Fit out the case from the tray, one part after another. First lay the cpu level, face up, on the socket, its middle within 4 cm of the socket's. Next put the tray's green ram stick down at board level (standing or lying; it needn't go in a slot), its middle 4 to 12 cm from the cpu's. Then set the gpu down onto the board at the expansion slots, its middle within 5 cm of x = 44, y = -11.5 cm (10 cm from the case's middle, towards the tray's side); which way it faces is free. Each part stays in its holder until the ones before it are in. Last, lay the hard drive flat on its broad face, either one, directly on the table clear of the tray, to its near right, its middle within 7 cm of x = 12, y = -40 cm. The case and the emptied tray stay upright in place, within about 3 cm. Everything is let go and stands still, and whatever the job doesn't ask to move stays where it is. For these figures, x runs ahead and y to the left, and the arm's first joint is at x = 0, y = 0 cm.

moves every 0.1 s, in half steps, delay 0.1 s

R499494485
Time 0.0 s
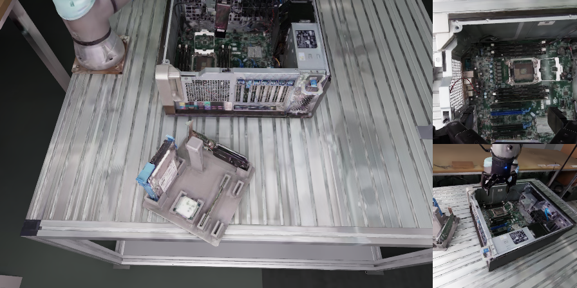C562 R501622393491600503509498600090

R496488471501504502500
R494486436499508503500
R492490412500512504500
R488498378501514506494
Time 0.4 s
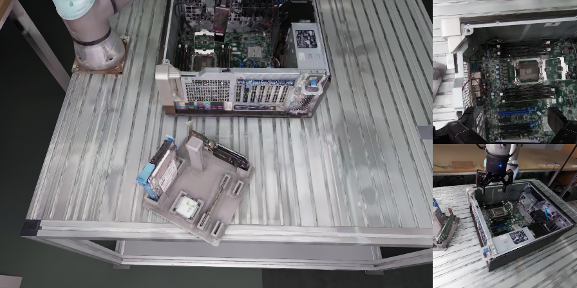C562 R500620386490599503513498599090

R487502362501516506494
R485506350499516507491
R487506349499516507500
R486508347502516508494
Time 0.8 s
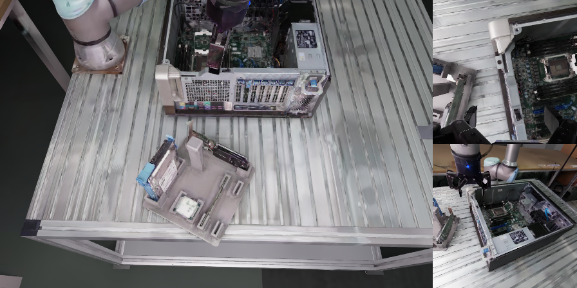C562 R498620361486599504522499597082

R485510350502518508500
R483516351502518508494
R483520351502518508500
R480532353504516507494
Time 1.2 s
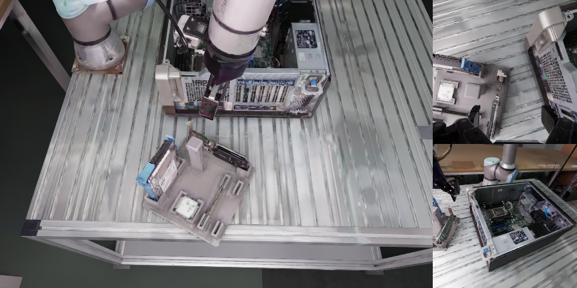C562 R495622334482598507533499594076

R479540355503516505500
R475560364503516505494
R472572373501516506500
R467598398501514506495
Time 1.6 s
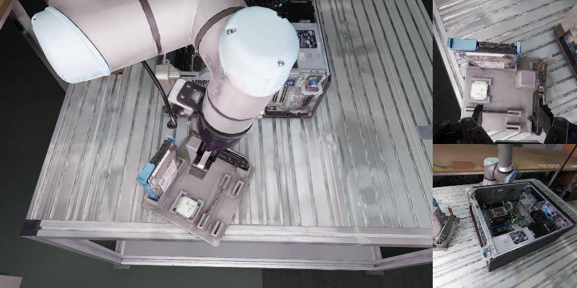C562 R491630308480597511543499590070

R467614418501512506500
R468614456502508504500
R472604481
R479576499
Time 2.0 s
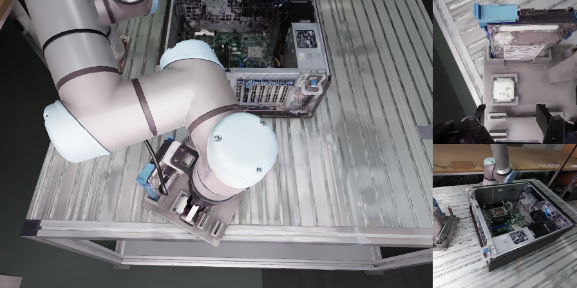C562 R485649295477597512549500587066

R488556502
R492528502
R496514502
R497504499
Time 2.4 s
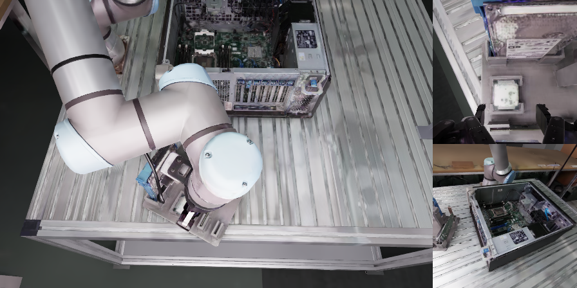C562 R483658295478597513549500587066

hold
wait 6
R496508500
R490518503
R482536505
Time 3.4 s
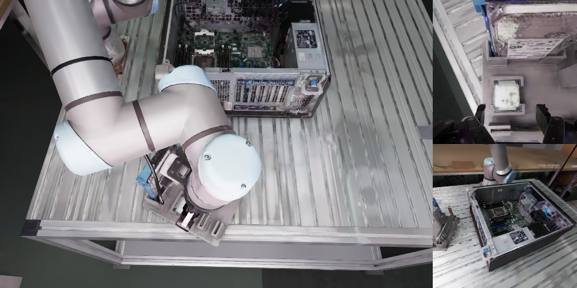C562 R483659295477597513549500587066

R477546508
R479550507
R483550507
R489540506
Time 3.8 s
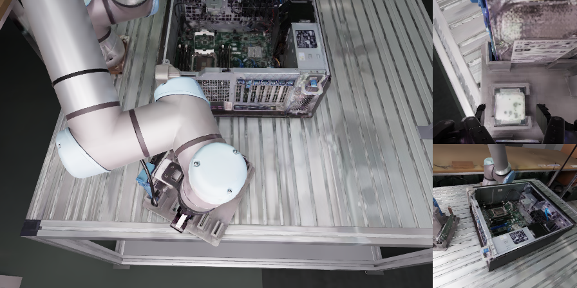C562 R479667296477597513549500587066

R491530505
R497512504500498500460
R498504501500498500460
R501500502500498500460
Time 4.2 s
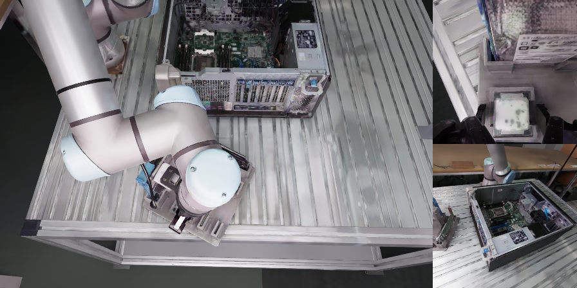C562 R478671296477597513549500587056

R501500502500500500460
R501500502500500500460
R501500502500500500460
R504484500500500500460
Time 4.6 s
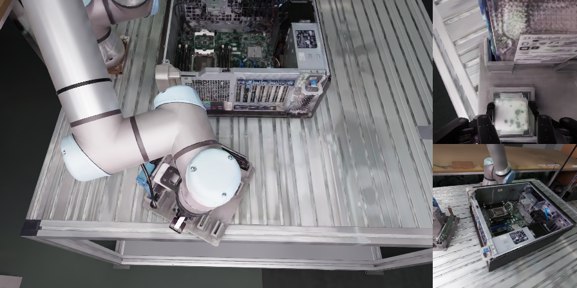C562 R478671296477597513548500588044

R508468498
R517430493
R524404490
R530374498499492498490
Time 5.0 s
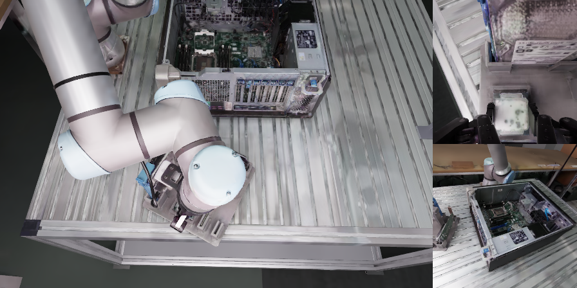C562 R479665296477596513548500588044

R532360510499486498490
R534352534499472498490
R530358554497464499490
R525376584497450499490
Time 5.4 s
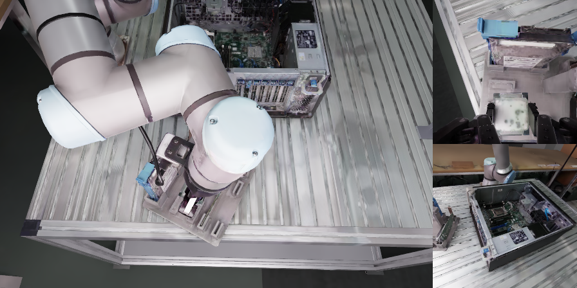C562 R485641299476596511538499593044

R521390602497442499490
R516418627500432500490
R512434636500430500490
R507454643499426498490
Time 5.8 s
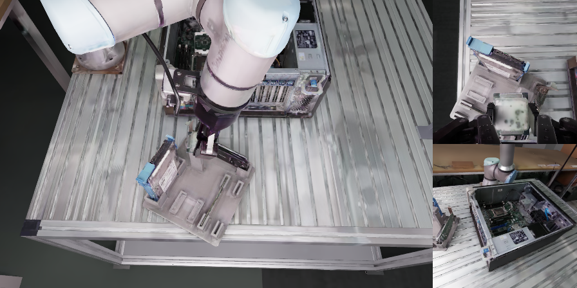C562 R489623318474596501501499600044

R503464645499426498490
R500480648499426498490
R500488648497426499490
R499498649497426499490
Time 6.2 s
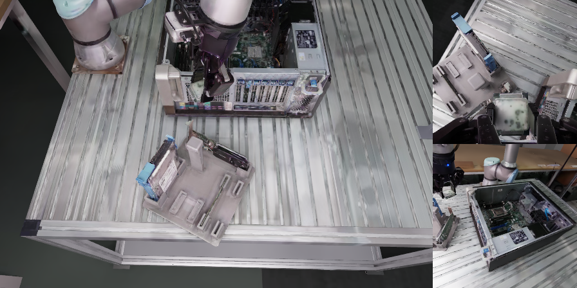C562 R489619345477597489455499589044

R499504649499426498490
R498516648500428500490
R499526645499428498490
R499544640499430498490
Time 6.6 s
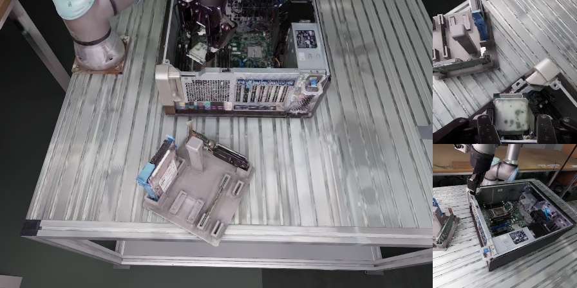C562 R489621373484597480419499559044

R498556636499434498490
R497582621500442500490
R499598606500448500490
R498618578500460500490
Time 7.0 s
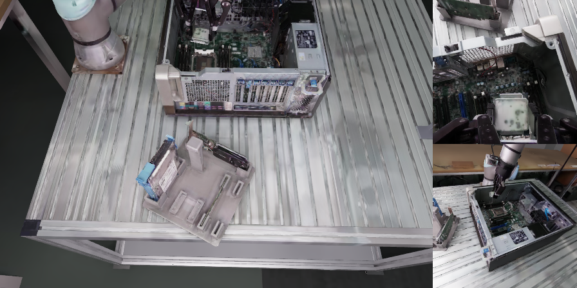C562 R488633396494597475402499522044

R500626561499470498490
R500622534500484500490
R500608518500492500490
R500574504
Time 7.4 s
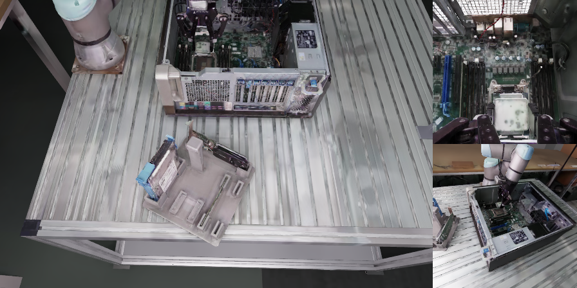C562 R489655406499597474400500505044

R499554503
R498522501
R498510501
hold
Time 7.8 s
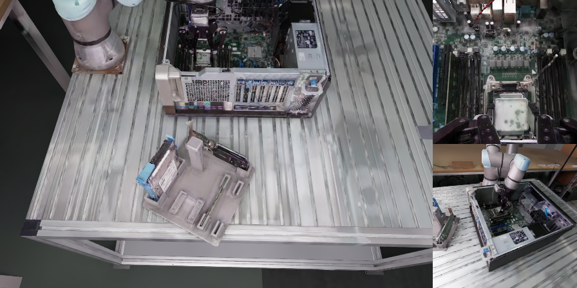C562 R488664407499597474400500504044

hold
hold
R502504499
R504508498
R504512498
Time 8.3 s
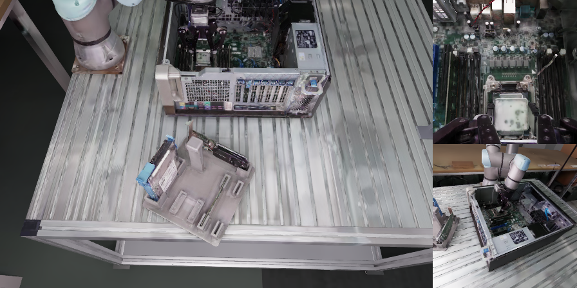C562 R488664407499597474400500504044

R500512500
R500508500
R500506500
R500504500500500500514
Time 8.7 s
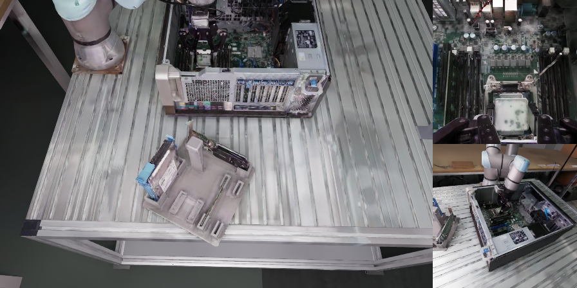C562 R489666407499597474400500504044

R500502500500500500510
R500502500500500500510
hold
hold
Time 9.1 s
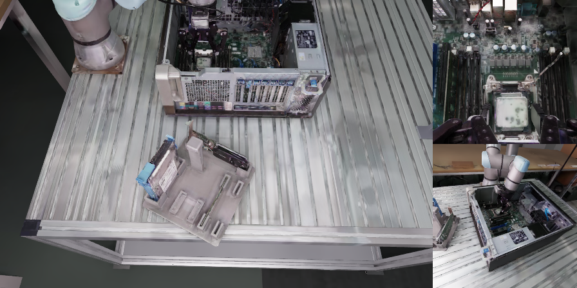C562 R489666406499597474400500504054

hold
hold
R500484500
R500468500
R502430499
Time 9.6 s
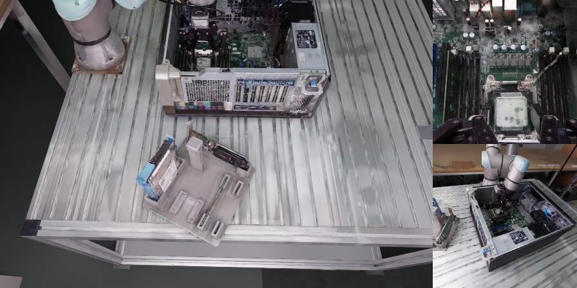C562 R488665407499597474400500504054

R502408499
R503376492
R502364486502502499500
R503356462504504498500
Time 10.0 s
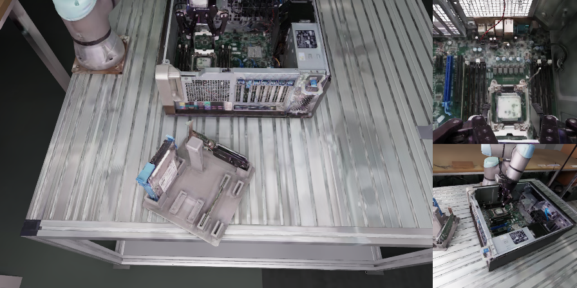C562 R489648406498597474400499504054

R503362444504508498500
R505400405505512497495
R506432382508514498495
R508470359511516499492
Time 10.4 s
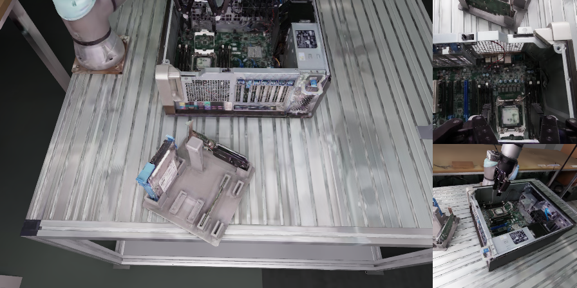C562 R489626393498597477400500510051

R509482356511518499500
R507492352511518499494
R508490351510518497500
R508492351510518497494
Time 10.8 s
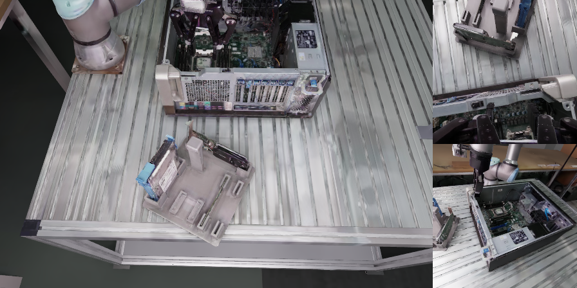C562 R491622367497599484402500521044

R509494353510518497500
R508500354510518497494
R508506354510518497500
R508518354510518497494
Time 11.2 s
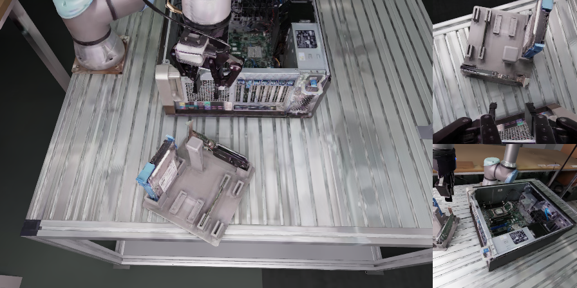C562 R492621340497600491405501532038

R509528356510518497500
R506552364510516497494
R506570373510516497500
R506596395507514496500
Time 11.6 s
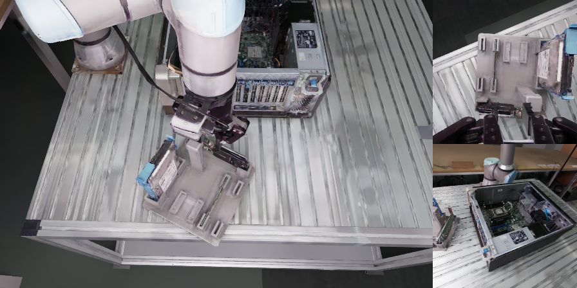C562 R494628314498600497409500542031

R506612416505512497500
R504612451504506498500
R500604473
R501574493
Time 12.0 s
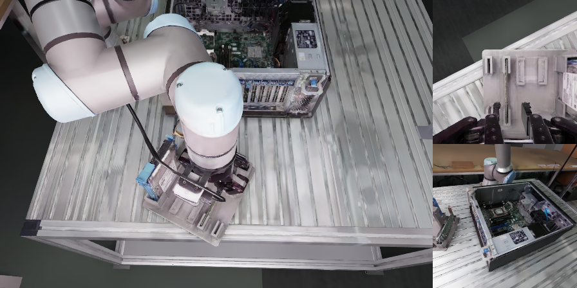C562 R495647300500600500412500548030

R499556498
R500526500
R500512500
hold
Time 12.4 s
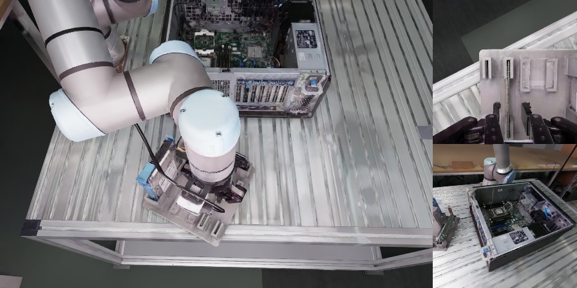C562 R495655299500600500412500548030

hold
R501518502
R503532501
R504556503
R504568503
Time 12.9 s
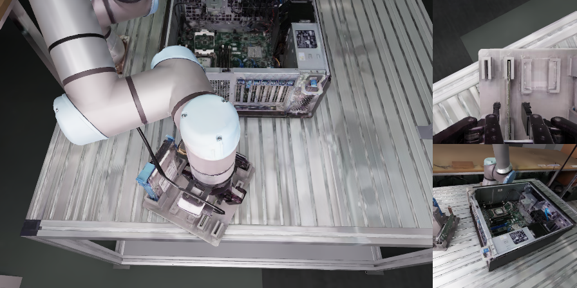C562 R495659299500600500412500548030

R502562504
R501546502
R498522501500502500470
R498510501500502500470
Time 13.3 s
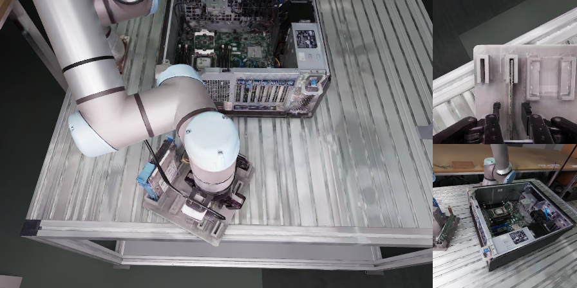C562 R495669299500600500412500548029

R498502501500500500472
R500500500500500500489
hold
hold
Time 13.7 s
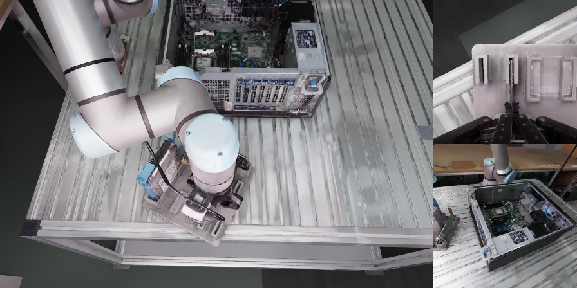C562 R495669299500600500412500548002

R500492500
R500484500
R500470500
R500458500
R502448499
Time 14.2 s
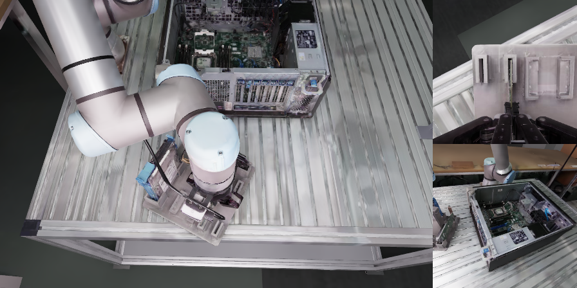C562 R495667299500600501412499548002

R501442497
R501440497
R501442497
R501462497
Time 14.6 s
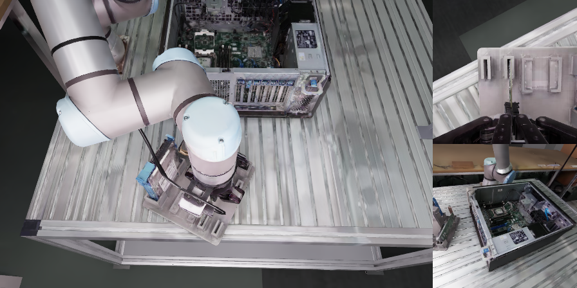C562 R495658299500600501412499548002

R501480497
R500492500
R500494500
R500496500
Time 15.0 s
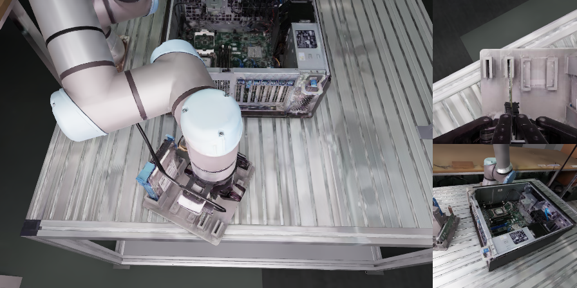C562 R495655299500600501412500548002

hold
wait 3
R500480500
R499462503
R500426513500498500498
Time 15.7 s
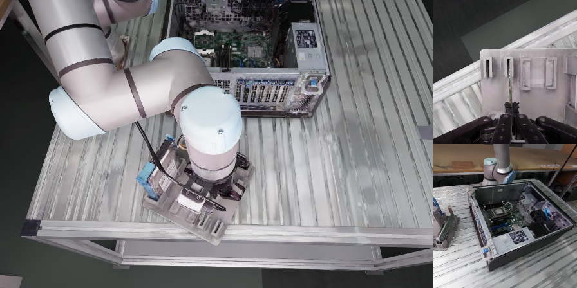C562 R495653299500600500412500548002

R501406524
R506386555500492500498
R509384583500488500498
R512396613500484500498
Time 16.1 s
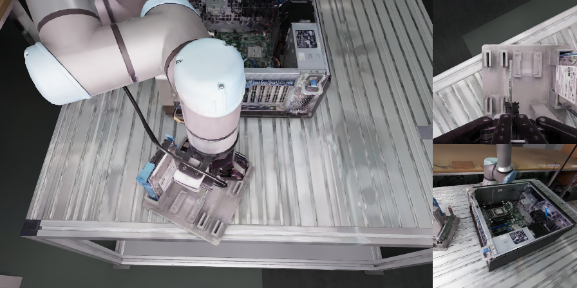C562 R496633308500600500411500545002

R510414628500484500498
R510434641500482500498
R510444646500480500498
R510458650500480500498
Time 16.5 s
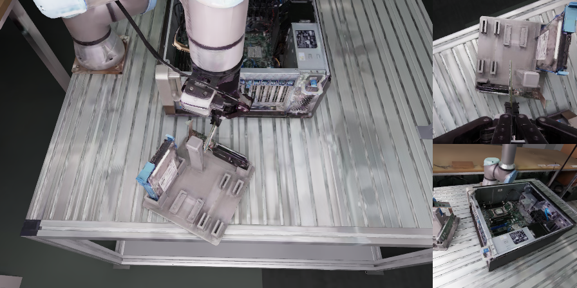C562 R497620329500600500407500536002

R511464652500480500498
R510474655500482500498
R511478656500480500498
R511490656500480500498
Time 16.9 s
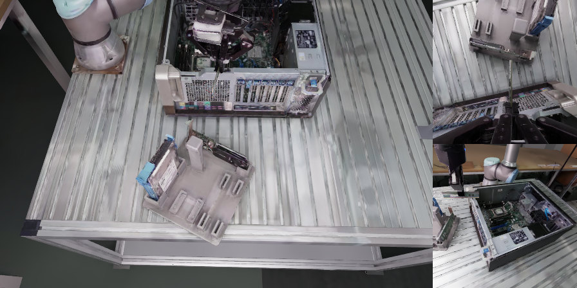C562 R499614357500600500403500524002

R511496656500480500498
R509528648500482500498
R508552640498482501498
R507594613498486501498
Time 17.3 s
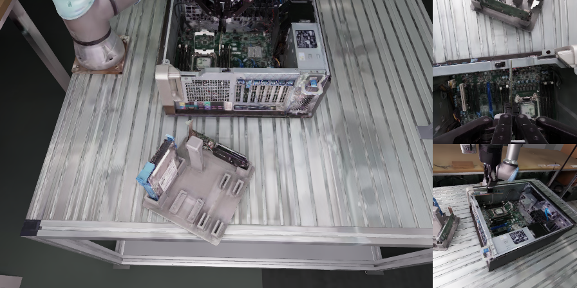C562 R501616386501600500401500512002

R507616591500488500498
R503640557501494502498
R502650539501494502498
R499638521
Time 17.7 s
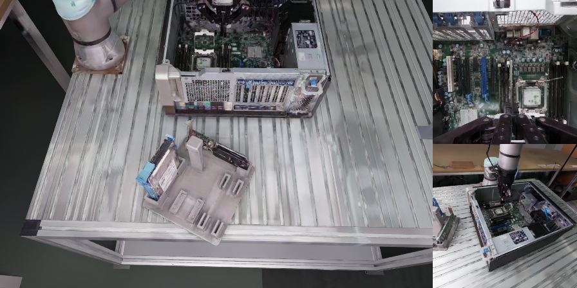C562 R503637401501600500400501505002

R499620512
R499584503
R498562501
R498530501
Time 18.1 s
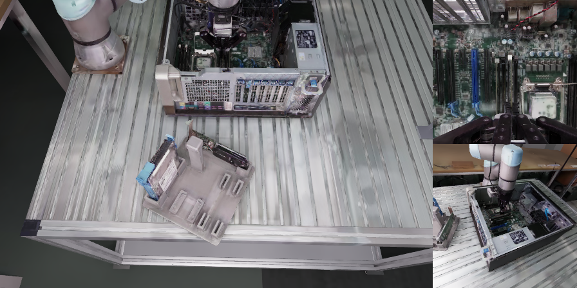C562 R503657403501600500400501504002

R498514501
hold
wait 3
R501504502
R501506502
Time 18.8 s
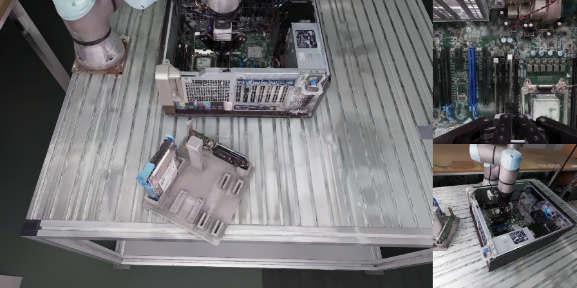C562 R503659403500600500400500504002

R500506500
R500506500
R498508501
R498508501
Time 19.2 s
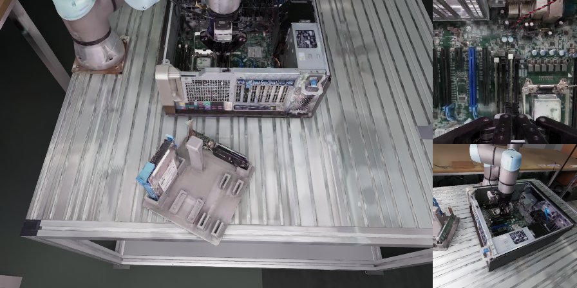C562 R503660403500600500400500504002

R498508501
R498506501
R498506501
R498506501
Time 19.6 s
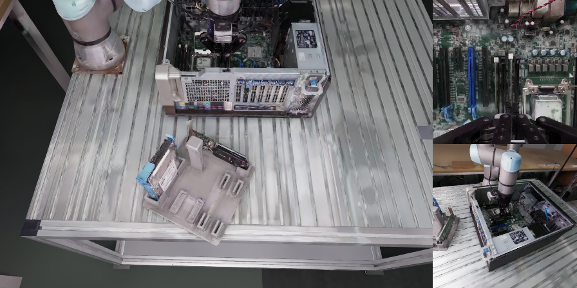C562 R503661403500600500400500504002

R498508501
R498506501
R498506501
R498506501
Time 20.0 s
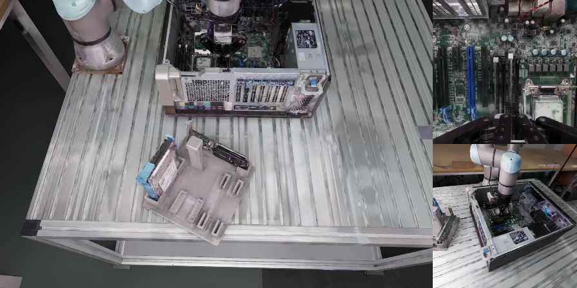C562 R503662403500600500400500504002

R498508501
R498508501
R498508501
R498506501
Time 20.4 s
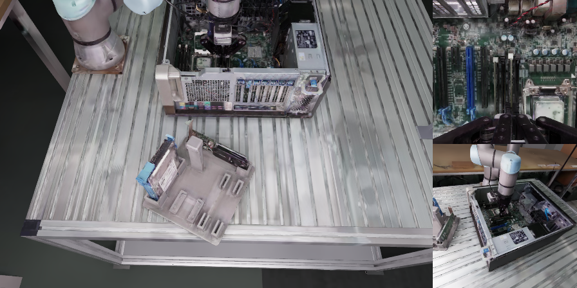C562 R503662403500600500400500504002

R500506500
R500506500
R500506500
R498502501500500500514
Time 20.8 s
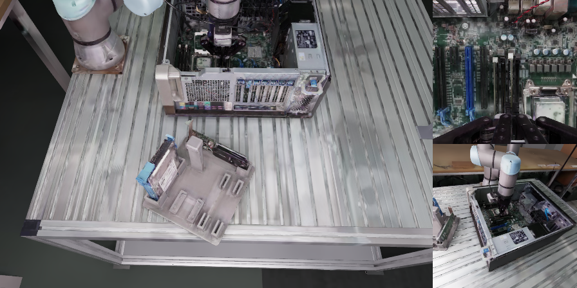C562 R503663403500600500400500504002

R500500500500500500505
R500500500500500500505
R500500500500500500493
hold
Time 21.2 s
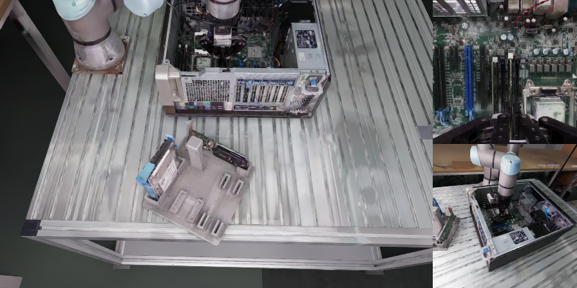C562 R503663403500600500400500504007

hold
R500482500
R500466500
R501428497
R502406495499504498500
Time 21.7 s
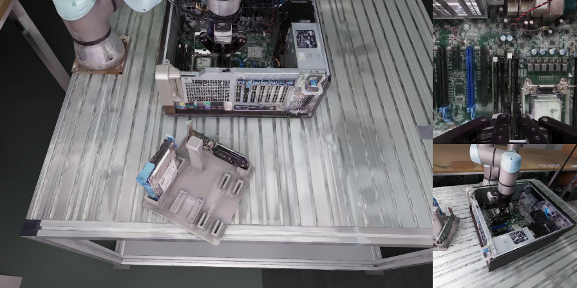C562 R502660403499600500400499504007

R501374477499516498500
R500364462500530500500
R500370430500552500506
R498386413499566498506
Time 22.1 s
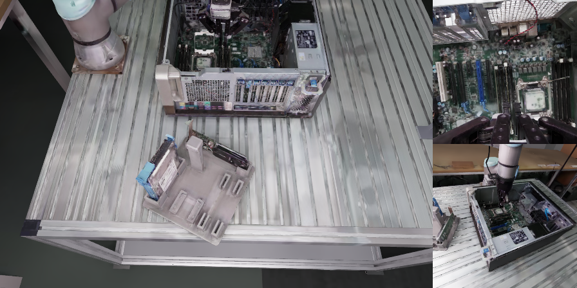C562 R502638398499600500401499517007

R498418395499578498510
R498438395499580498505
R498466393500582500508
R498480393500582500500
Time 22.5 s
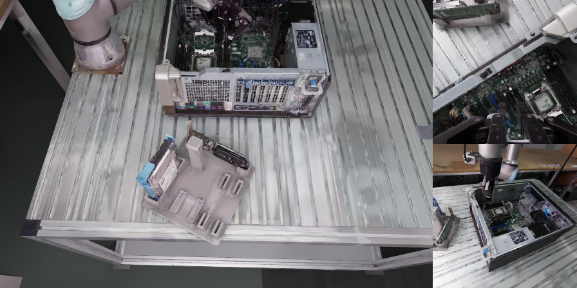C562 R502623380500600500421500561018

R497492391502582499508
R497498391502582499505
R497504391502580499509
R500508392500580500505
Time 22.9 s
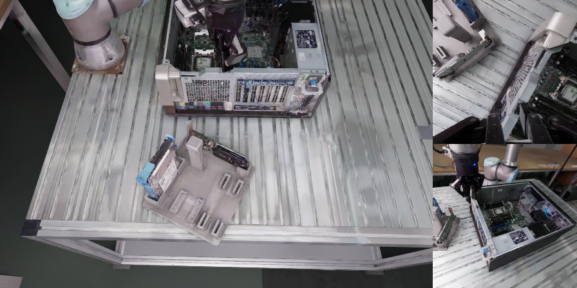C562 R502621360500600500462500592026

R498518393500580500509
R498524393500582500500
R497544391500582500508
R498558393500580500500
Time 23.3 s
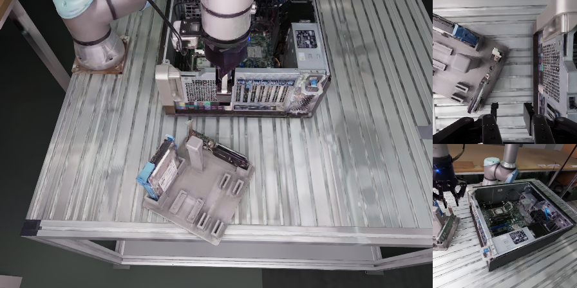C562 R501625340500600500513500599035

R499578420500560500505
R498586445500540500500
R500574478501518502500
R497556490501508502500
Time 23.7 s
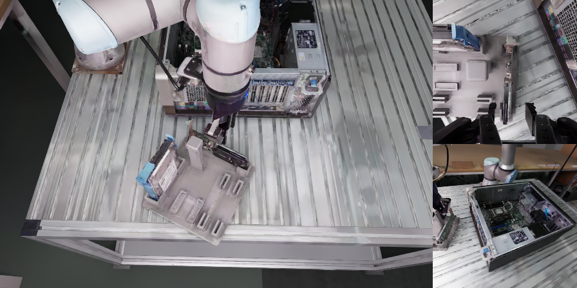C562 R502638327500600500547500589040

R498528501
R498514501
hold
hold
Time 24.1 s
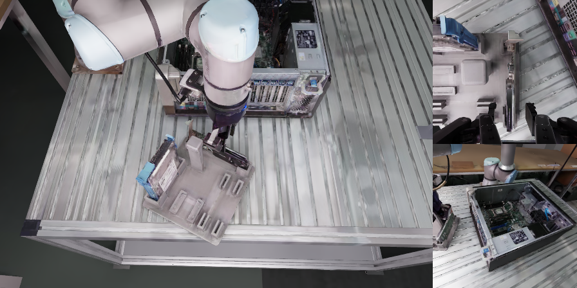C562 R501643326500600500548500588040

hold
R498514501
R498524501
R499542503
R499552503
R499560503
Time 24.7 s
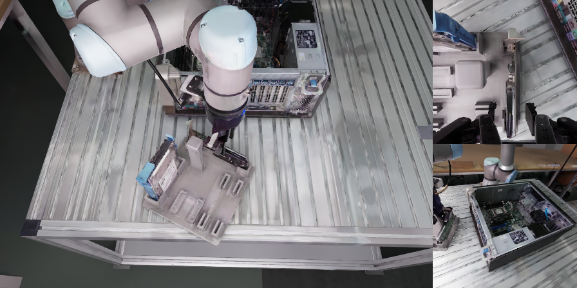C562 R501648326500600500548500588040

R501558502
R501544502
R500532500
R500514500502500499460
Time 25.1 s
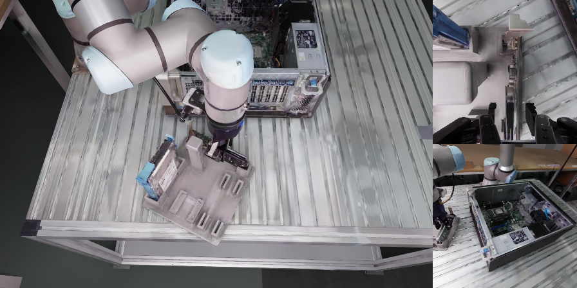C562 R501657326500600500548500588040

R500504500502500499460
R500498500500500500461
R502498499500500500479
R501498497500500500485
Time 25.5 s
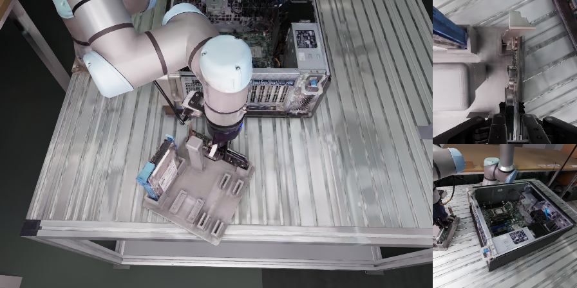C562 R501659327500600501548500588015

R502498499499500498485
R501498497499500498485
hold
hold
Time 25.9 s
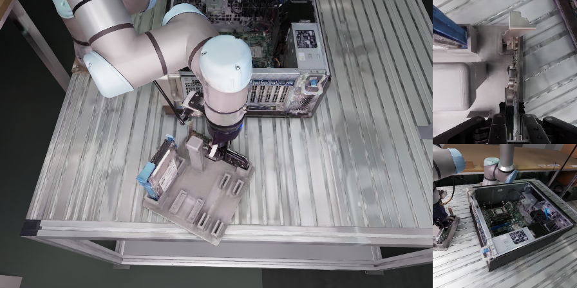C562 R501659326500600500548499588015

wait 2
R500480500
R500464500
R502438499
R503424496
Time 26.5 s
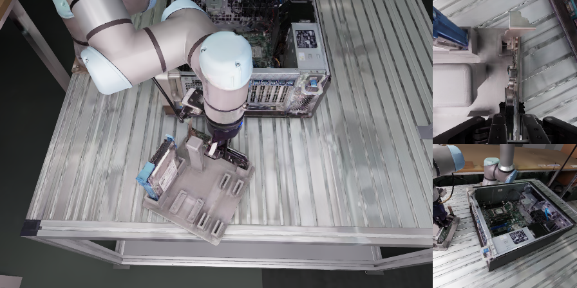C562 R501656327500600501548499588015

R502402499
R501390502497502499490
R505368513497506499490
R506358524498512501490
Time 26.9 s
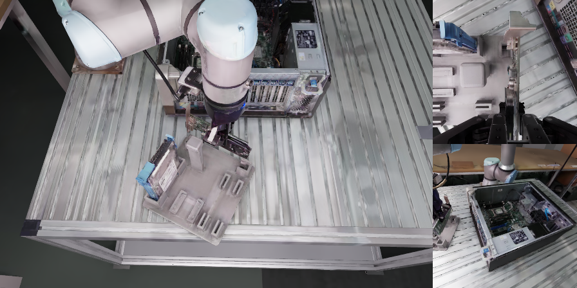C562 R501639327500600501549499587015

R511354546500520500490
R512360562499526498490
R515380589499538498490
R518398608497546499490
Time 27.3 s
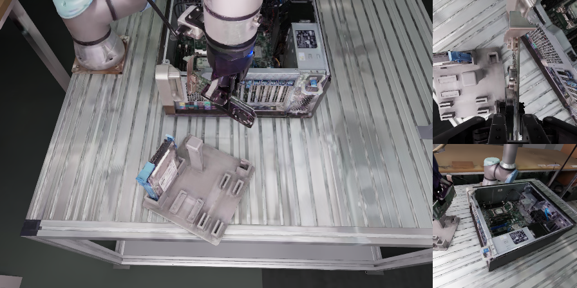C562 R503615336500600501560499580015

R522430628497554499490
R524450637497556499490
R521472645499560498490
R522482646500560500490
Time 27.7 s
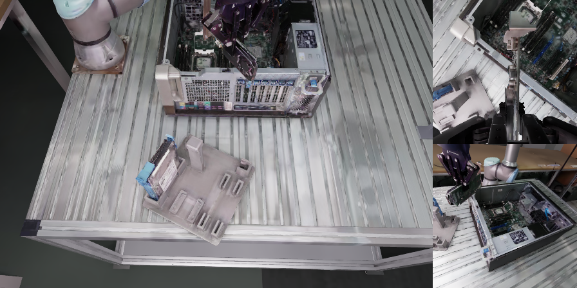C562 R507603359500600500583500555015

R522492646500562500490
R524496645500560500490
R516546613499548498490
R511594582497532499490
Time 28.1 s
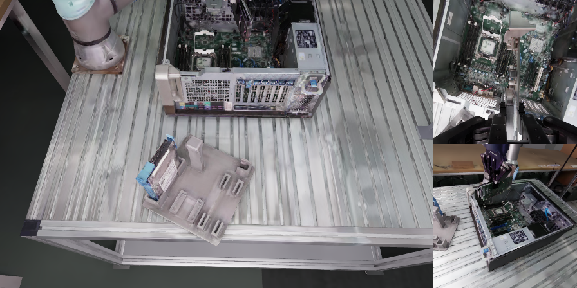C562 R511603385500600501598500520015

R504634543497518499490
R504638529500512500490
R502644512500506500490
R503642510
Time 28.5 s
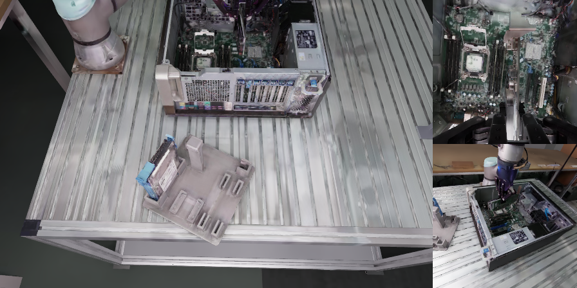C562 R512626394500600500600500507015

R503622505
R501606502
R501572502
R498552501
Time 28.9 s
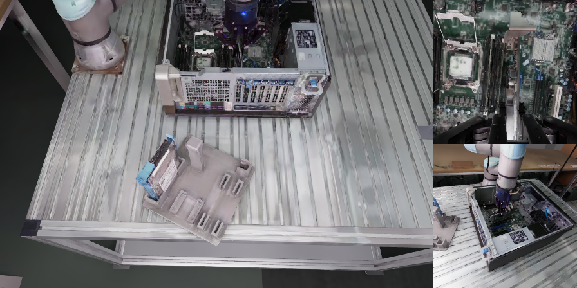C562 R512648395500600500600500507015

R500522500
R500508500
hold
hold
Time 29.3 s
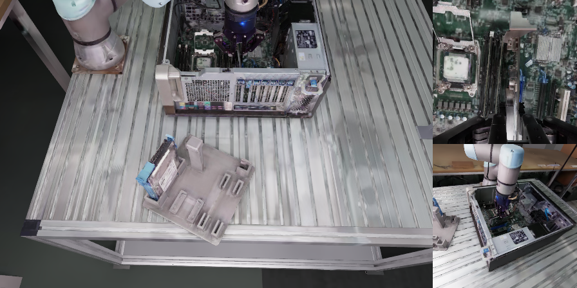C562 R512653395500600500600500507015

R500500500
R500502500
R500504500
R500506500500502500490
R500506500
R500506500
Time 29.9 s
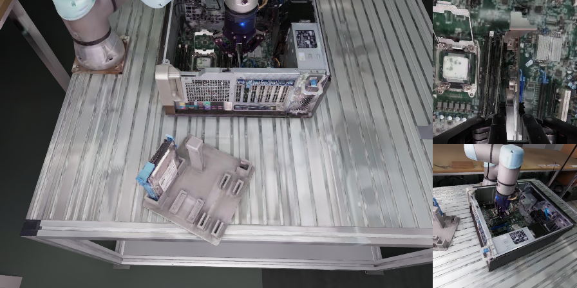C562 R512653395500600500600500506015

R500506500
R500506500
R500504500
R500504500
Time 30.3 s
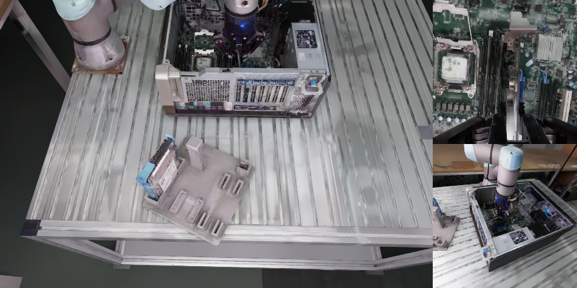C562 R512654395500600500600500506015

R500506500
R500506500
R500506500
R500506500
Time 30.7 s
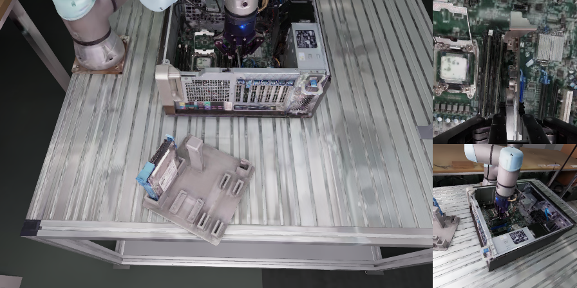C562 R512655395500600500600500506015

R500506500
R500506500
R500506500
R500506500
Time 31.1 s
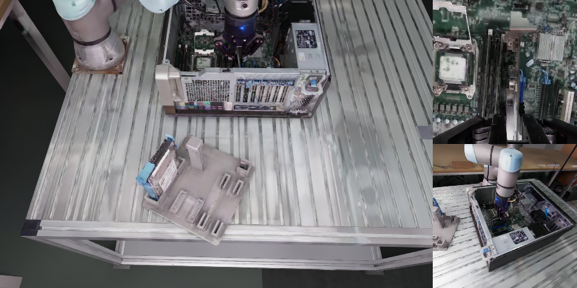C562 R512656395500600500600500506015

R500506500
R500506500
R498504501
R498502501500500500536
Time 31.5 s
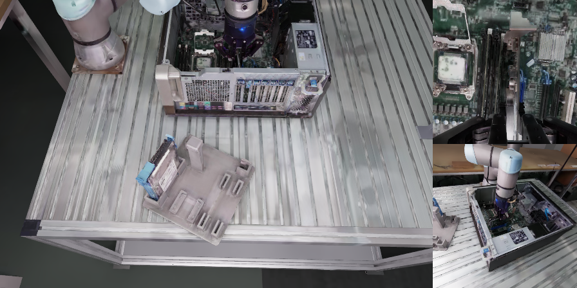C562 R512657395500600500600500506015

R500500500500500500536
R500498500500500500536
R500498500500500500524
R500498500500500500512
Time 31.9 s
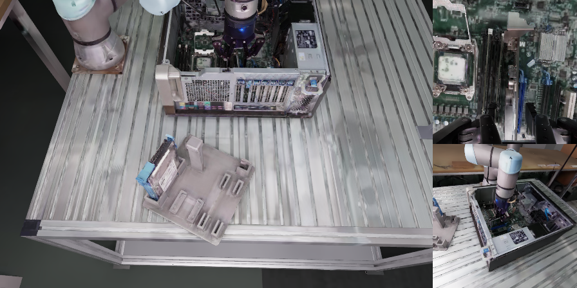C562 R512657395500600500600500506046

hold
hold
R502482499
R502466499
R501432497
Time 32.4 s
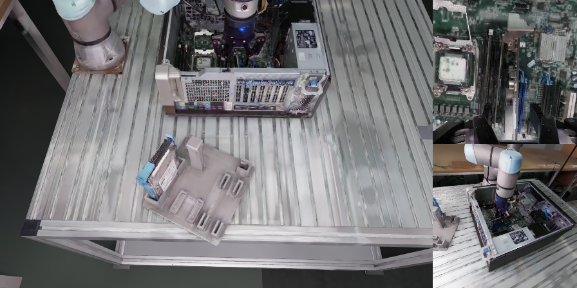C562 R512656395500600500600500506052

R498410496
R488382477499504498500
R477374460501508497500
R460384428501516497500
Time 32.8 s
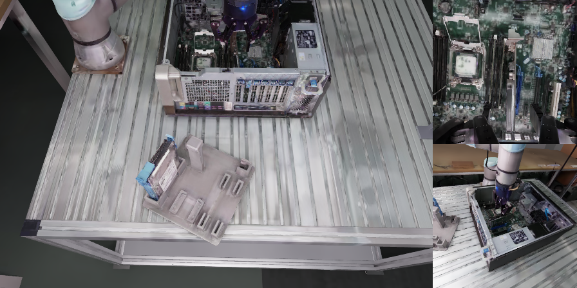C562 R511639393500600500600500505052

R450402409500518500500
R437430386500522500500
R433446379500522500500
R427468373499526498500
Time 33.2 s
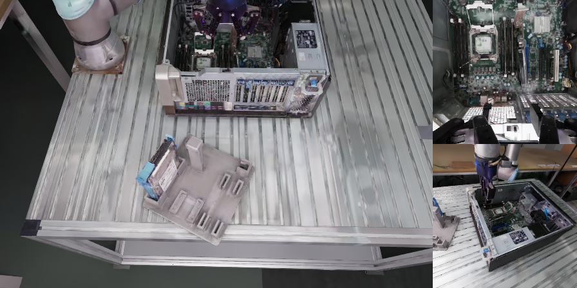C562 R501622375500600500600500493052

R429476372499526498500
R426488371500526500500
R429496372500524500500
R429508372500526500500
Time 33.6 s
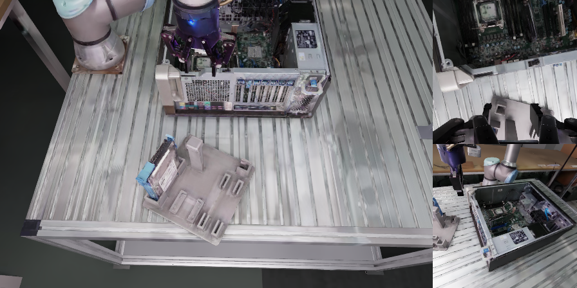C562 R488618352500600500597500477052

R428510370500526500500
R428514370500526500500
R429516372500524500500
R441520391500520500500
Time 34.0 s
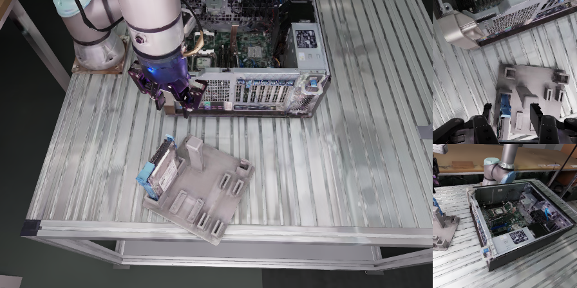C562 R475620328500600500592500461052

R450524409500518500500
R472530447502510499500
R485532472
R499522494
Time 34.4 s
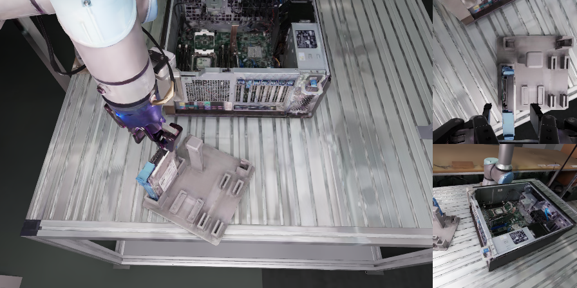C562 R466624313500600500588500452052

R499514498
R500504500
R500504500
R500504500
R500504500
R500504500
hold
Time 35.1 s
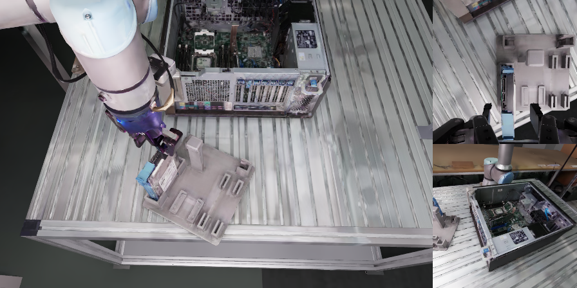C562 R466626313500600500588500452052

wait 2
R498512501
R499524503
R497546504
R497558504
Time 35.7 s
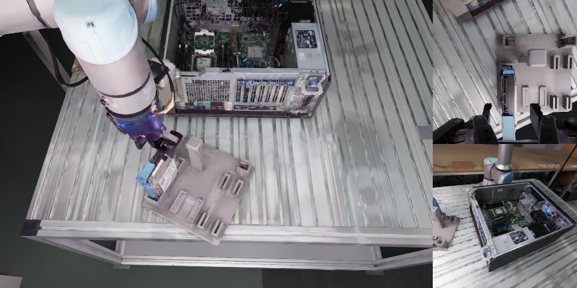C562 R466629313501600500588500452052

R499564503
R500560500
R500546500
R500534500
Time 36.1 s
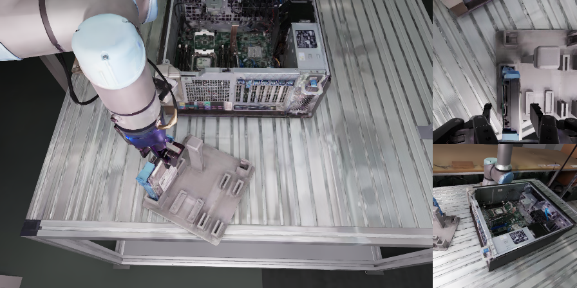C562 R466640313501600500588500452052

R500514500498502501460
R500506500498502501460
R501498502498500501460
R501498502500500500467
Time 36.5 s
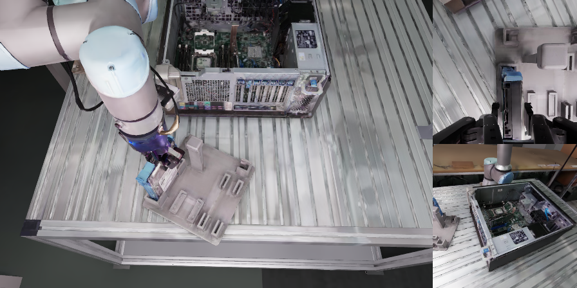C562 R466643313500600500587500451029

R501496502500500500475
R500498500500500500475
R500498500500500500475
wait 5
R500480500
R500462500
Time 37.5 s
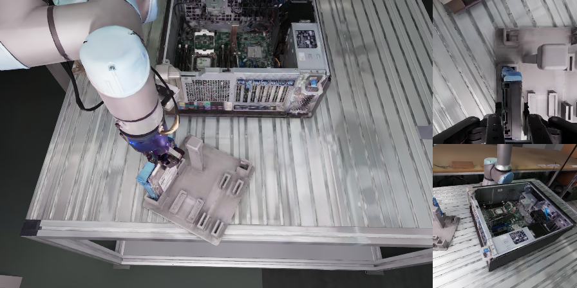C562 R466643314500600500588500452025

R500430500
R501414497
R489400501495494494490
R475398504491488487490
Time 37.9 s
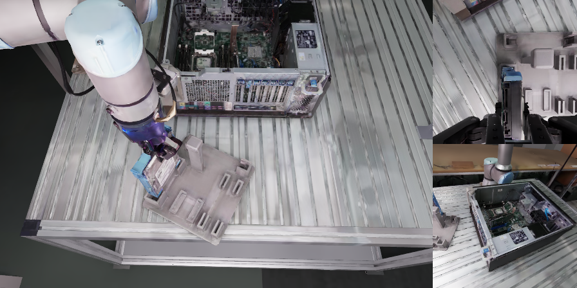C562 R466632314500600501588500452025

R442424514485470467490
R419454522480458452490
R397492527478452440490
R395506528480454436490
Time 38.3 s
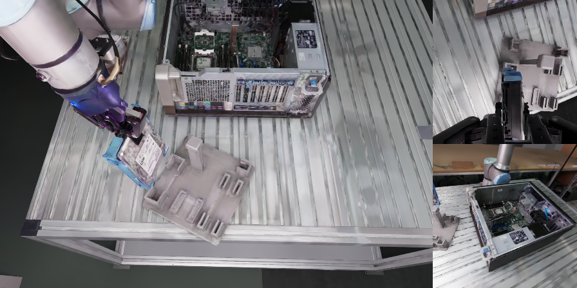C562 R454620317523597494592476470025

R391542529487460432490
R390562530489466431490
R399594527493482434490
R409610525495492439490
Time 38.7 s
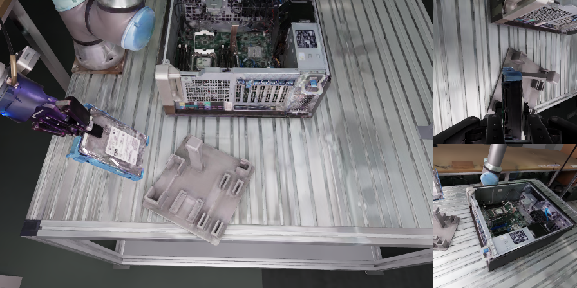C562 R434628322563578497578437495025

R437612517498498456490
R455604512498500470490
R480576506500500487490
R493556504501500493490
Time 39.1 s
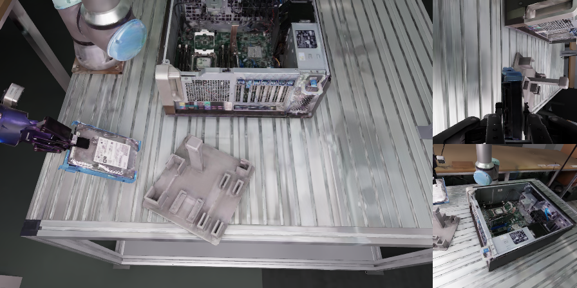C562 R423647325581558497558419498025

R502526499
R501512502
hold
hold
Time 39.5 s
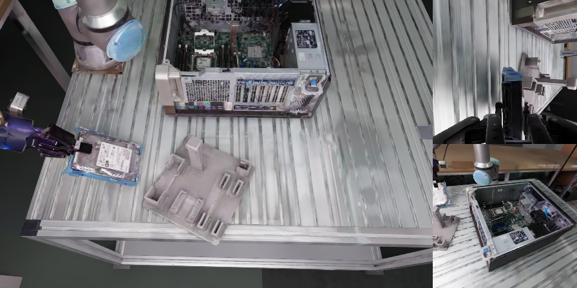C562 R422652325582557497557418498025

R500506500
R502512499
R502516499
R503512501
R501508502500500500525
R501506502500500500525
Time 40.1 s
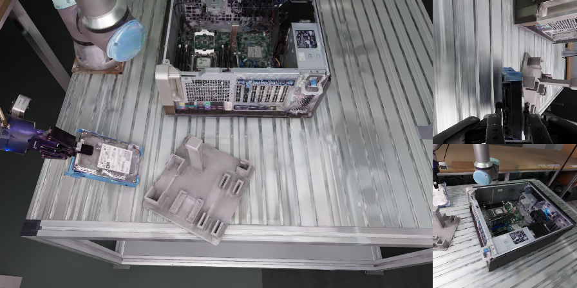C562 R422654325582557497557418498025

R498506501500500500525
R498506501500500500515
R491516500
R485524501
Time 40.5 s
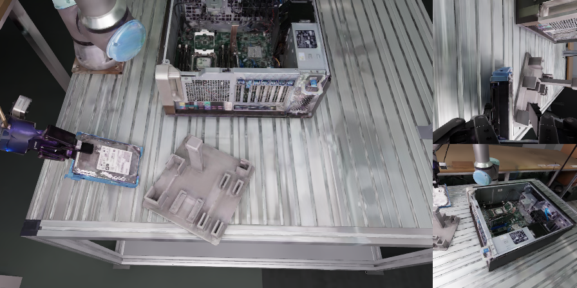C562 R422655325582557497557418498050

R479532502
R479532502
R479532502
R479532502
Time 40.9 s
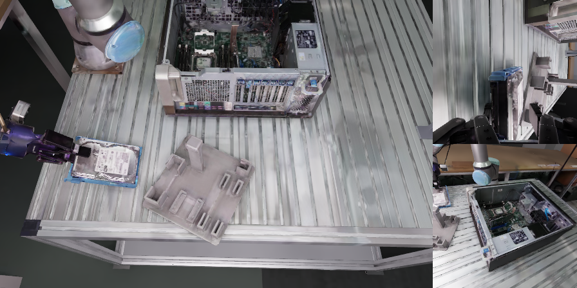C562 R418660325582557497557418498050

R477528503
R476526501
R473514500
R471508501
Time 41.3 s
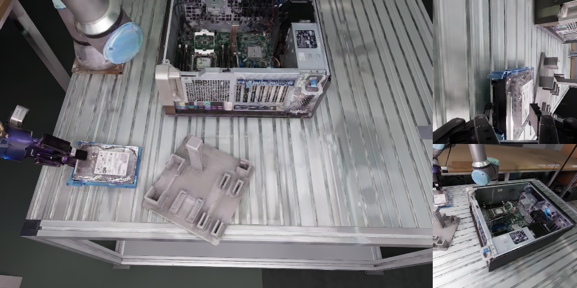C562 R414665326582557497557418498050

R470500502
R470500502
R464478501501500506505
R461458502500500513505
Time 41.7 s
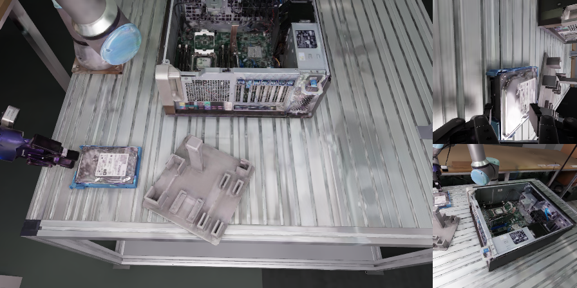C562 R408665326582557497557418498050

R456434502501500520511
R455428501499500521506
R464440501499500516508
R473456500499500512500
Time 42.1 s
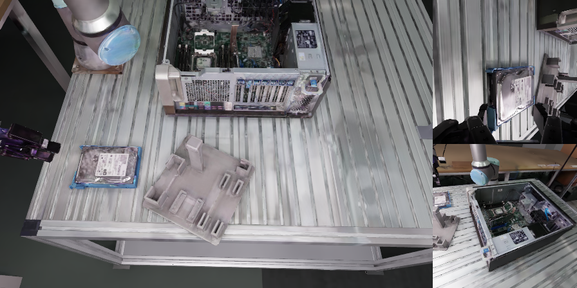C562 R401654326575566497566425497061

R488478502
R495490498
hold
hold
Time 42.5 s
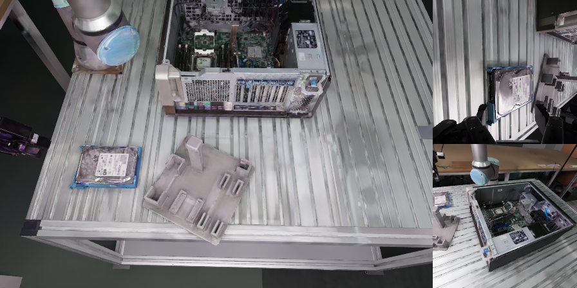C562 R398650326573568497568427497063

hold
hold
hold
hold
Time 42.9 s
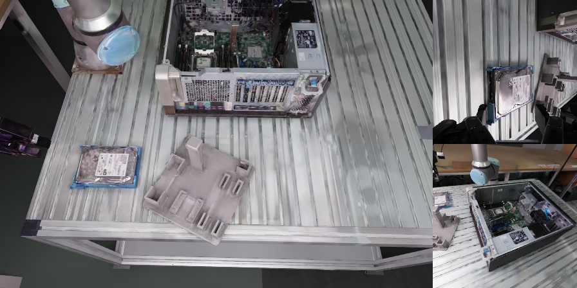C562 R398650326573568497568427497063

hold
hold
hold
hold
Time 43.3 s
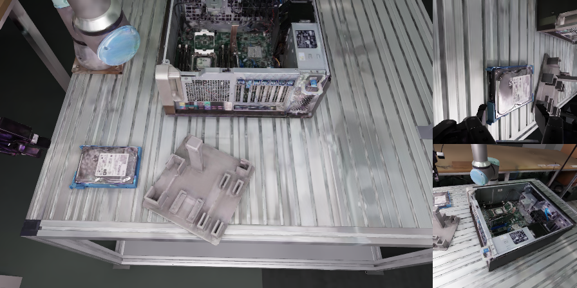C562 R398650326573568497568427497063

hold
hold
hold
hold
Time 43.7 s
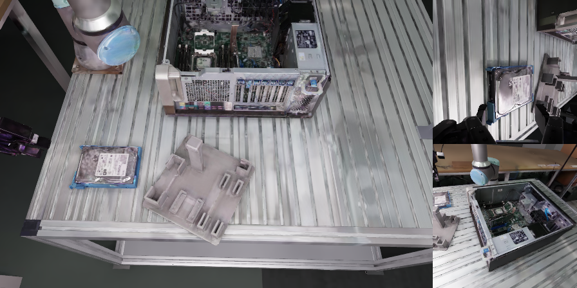C562 R398650326573568497568427497063

done
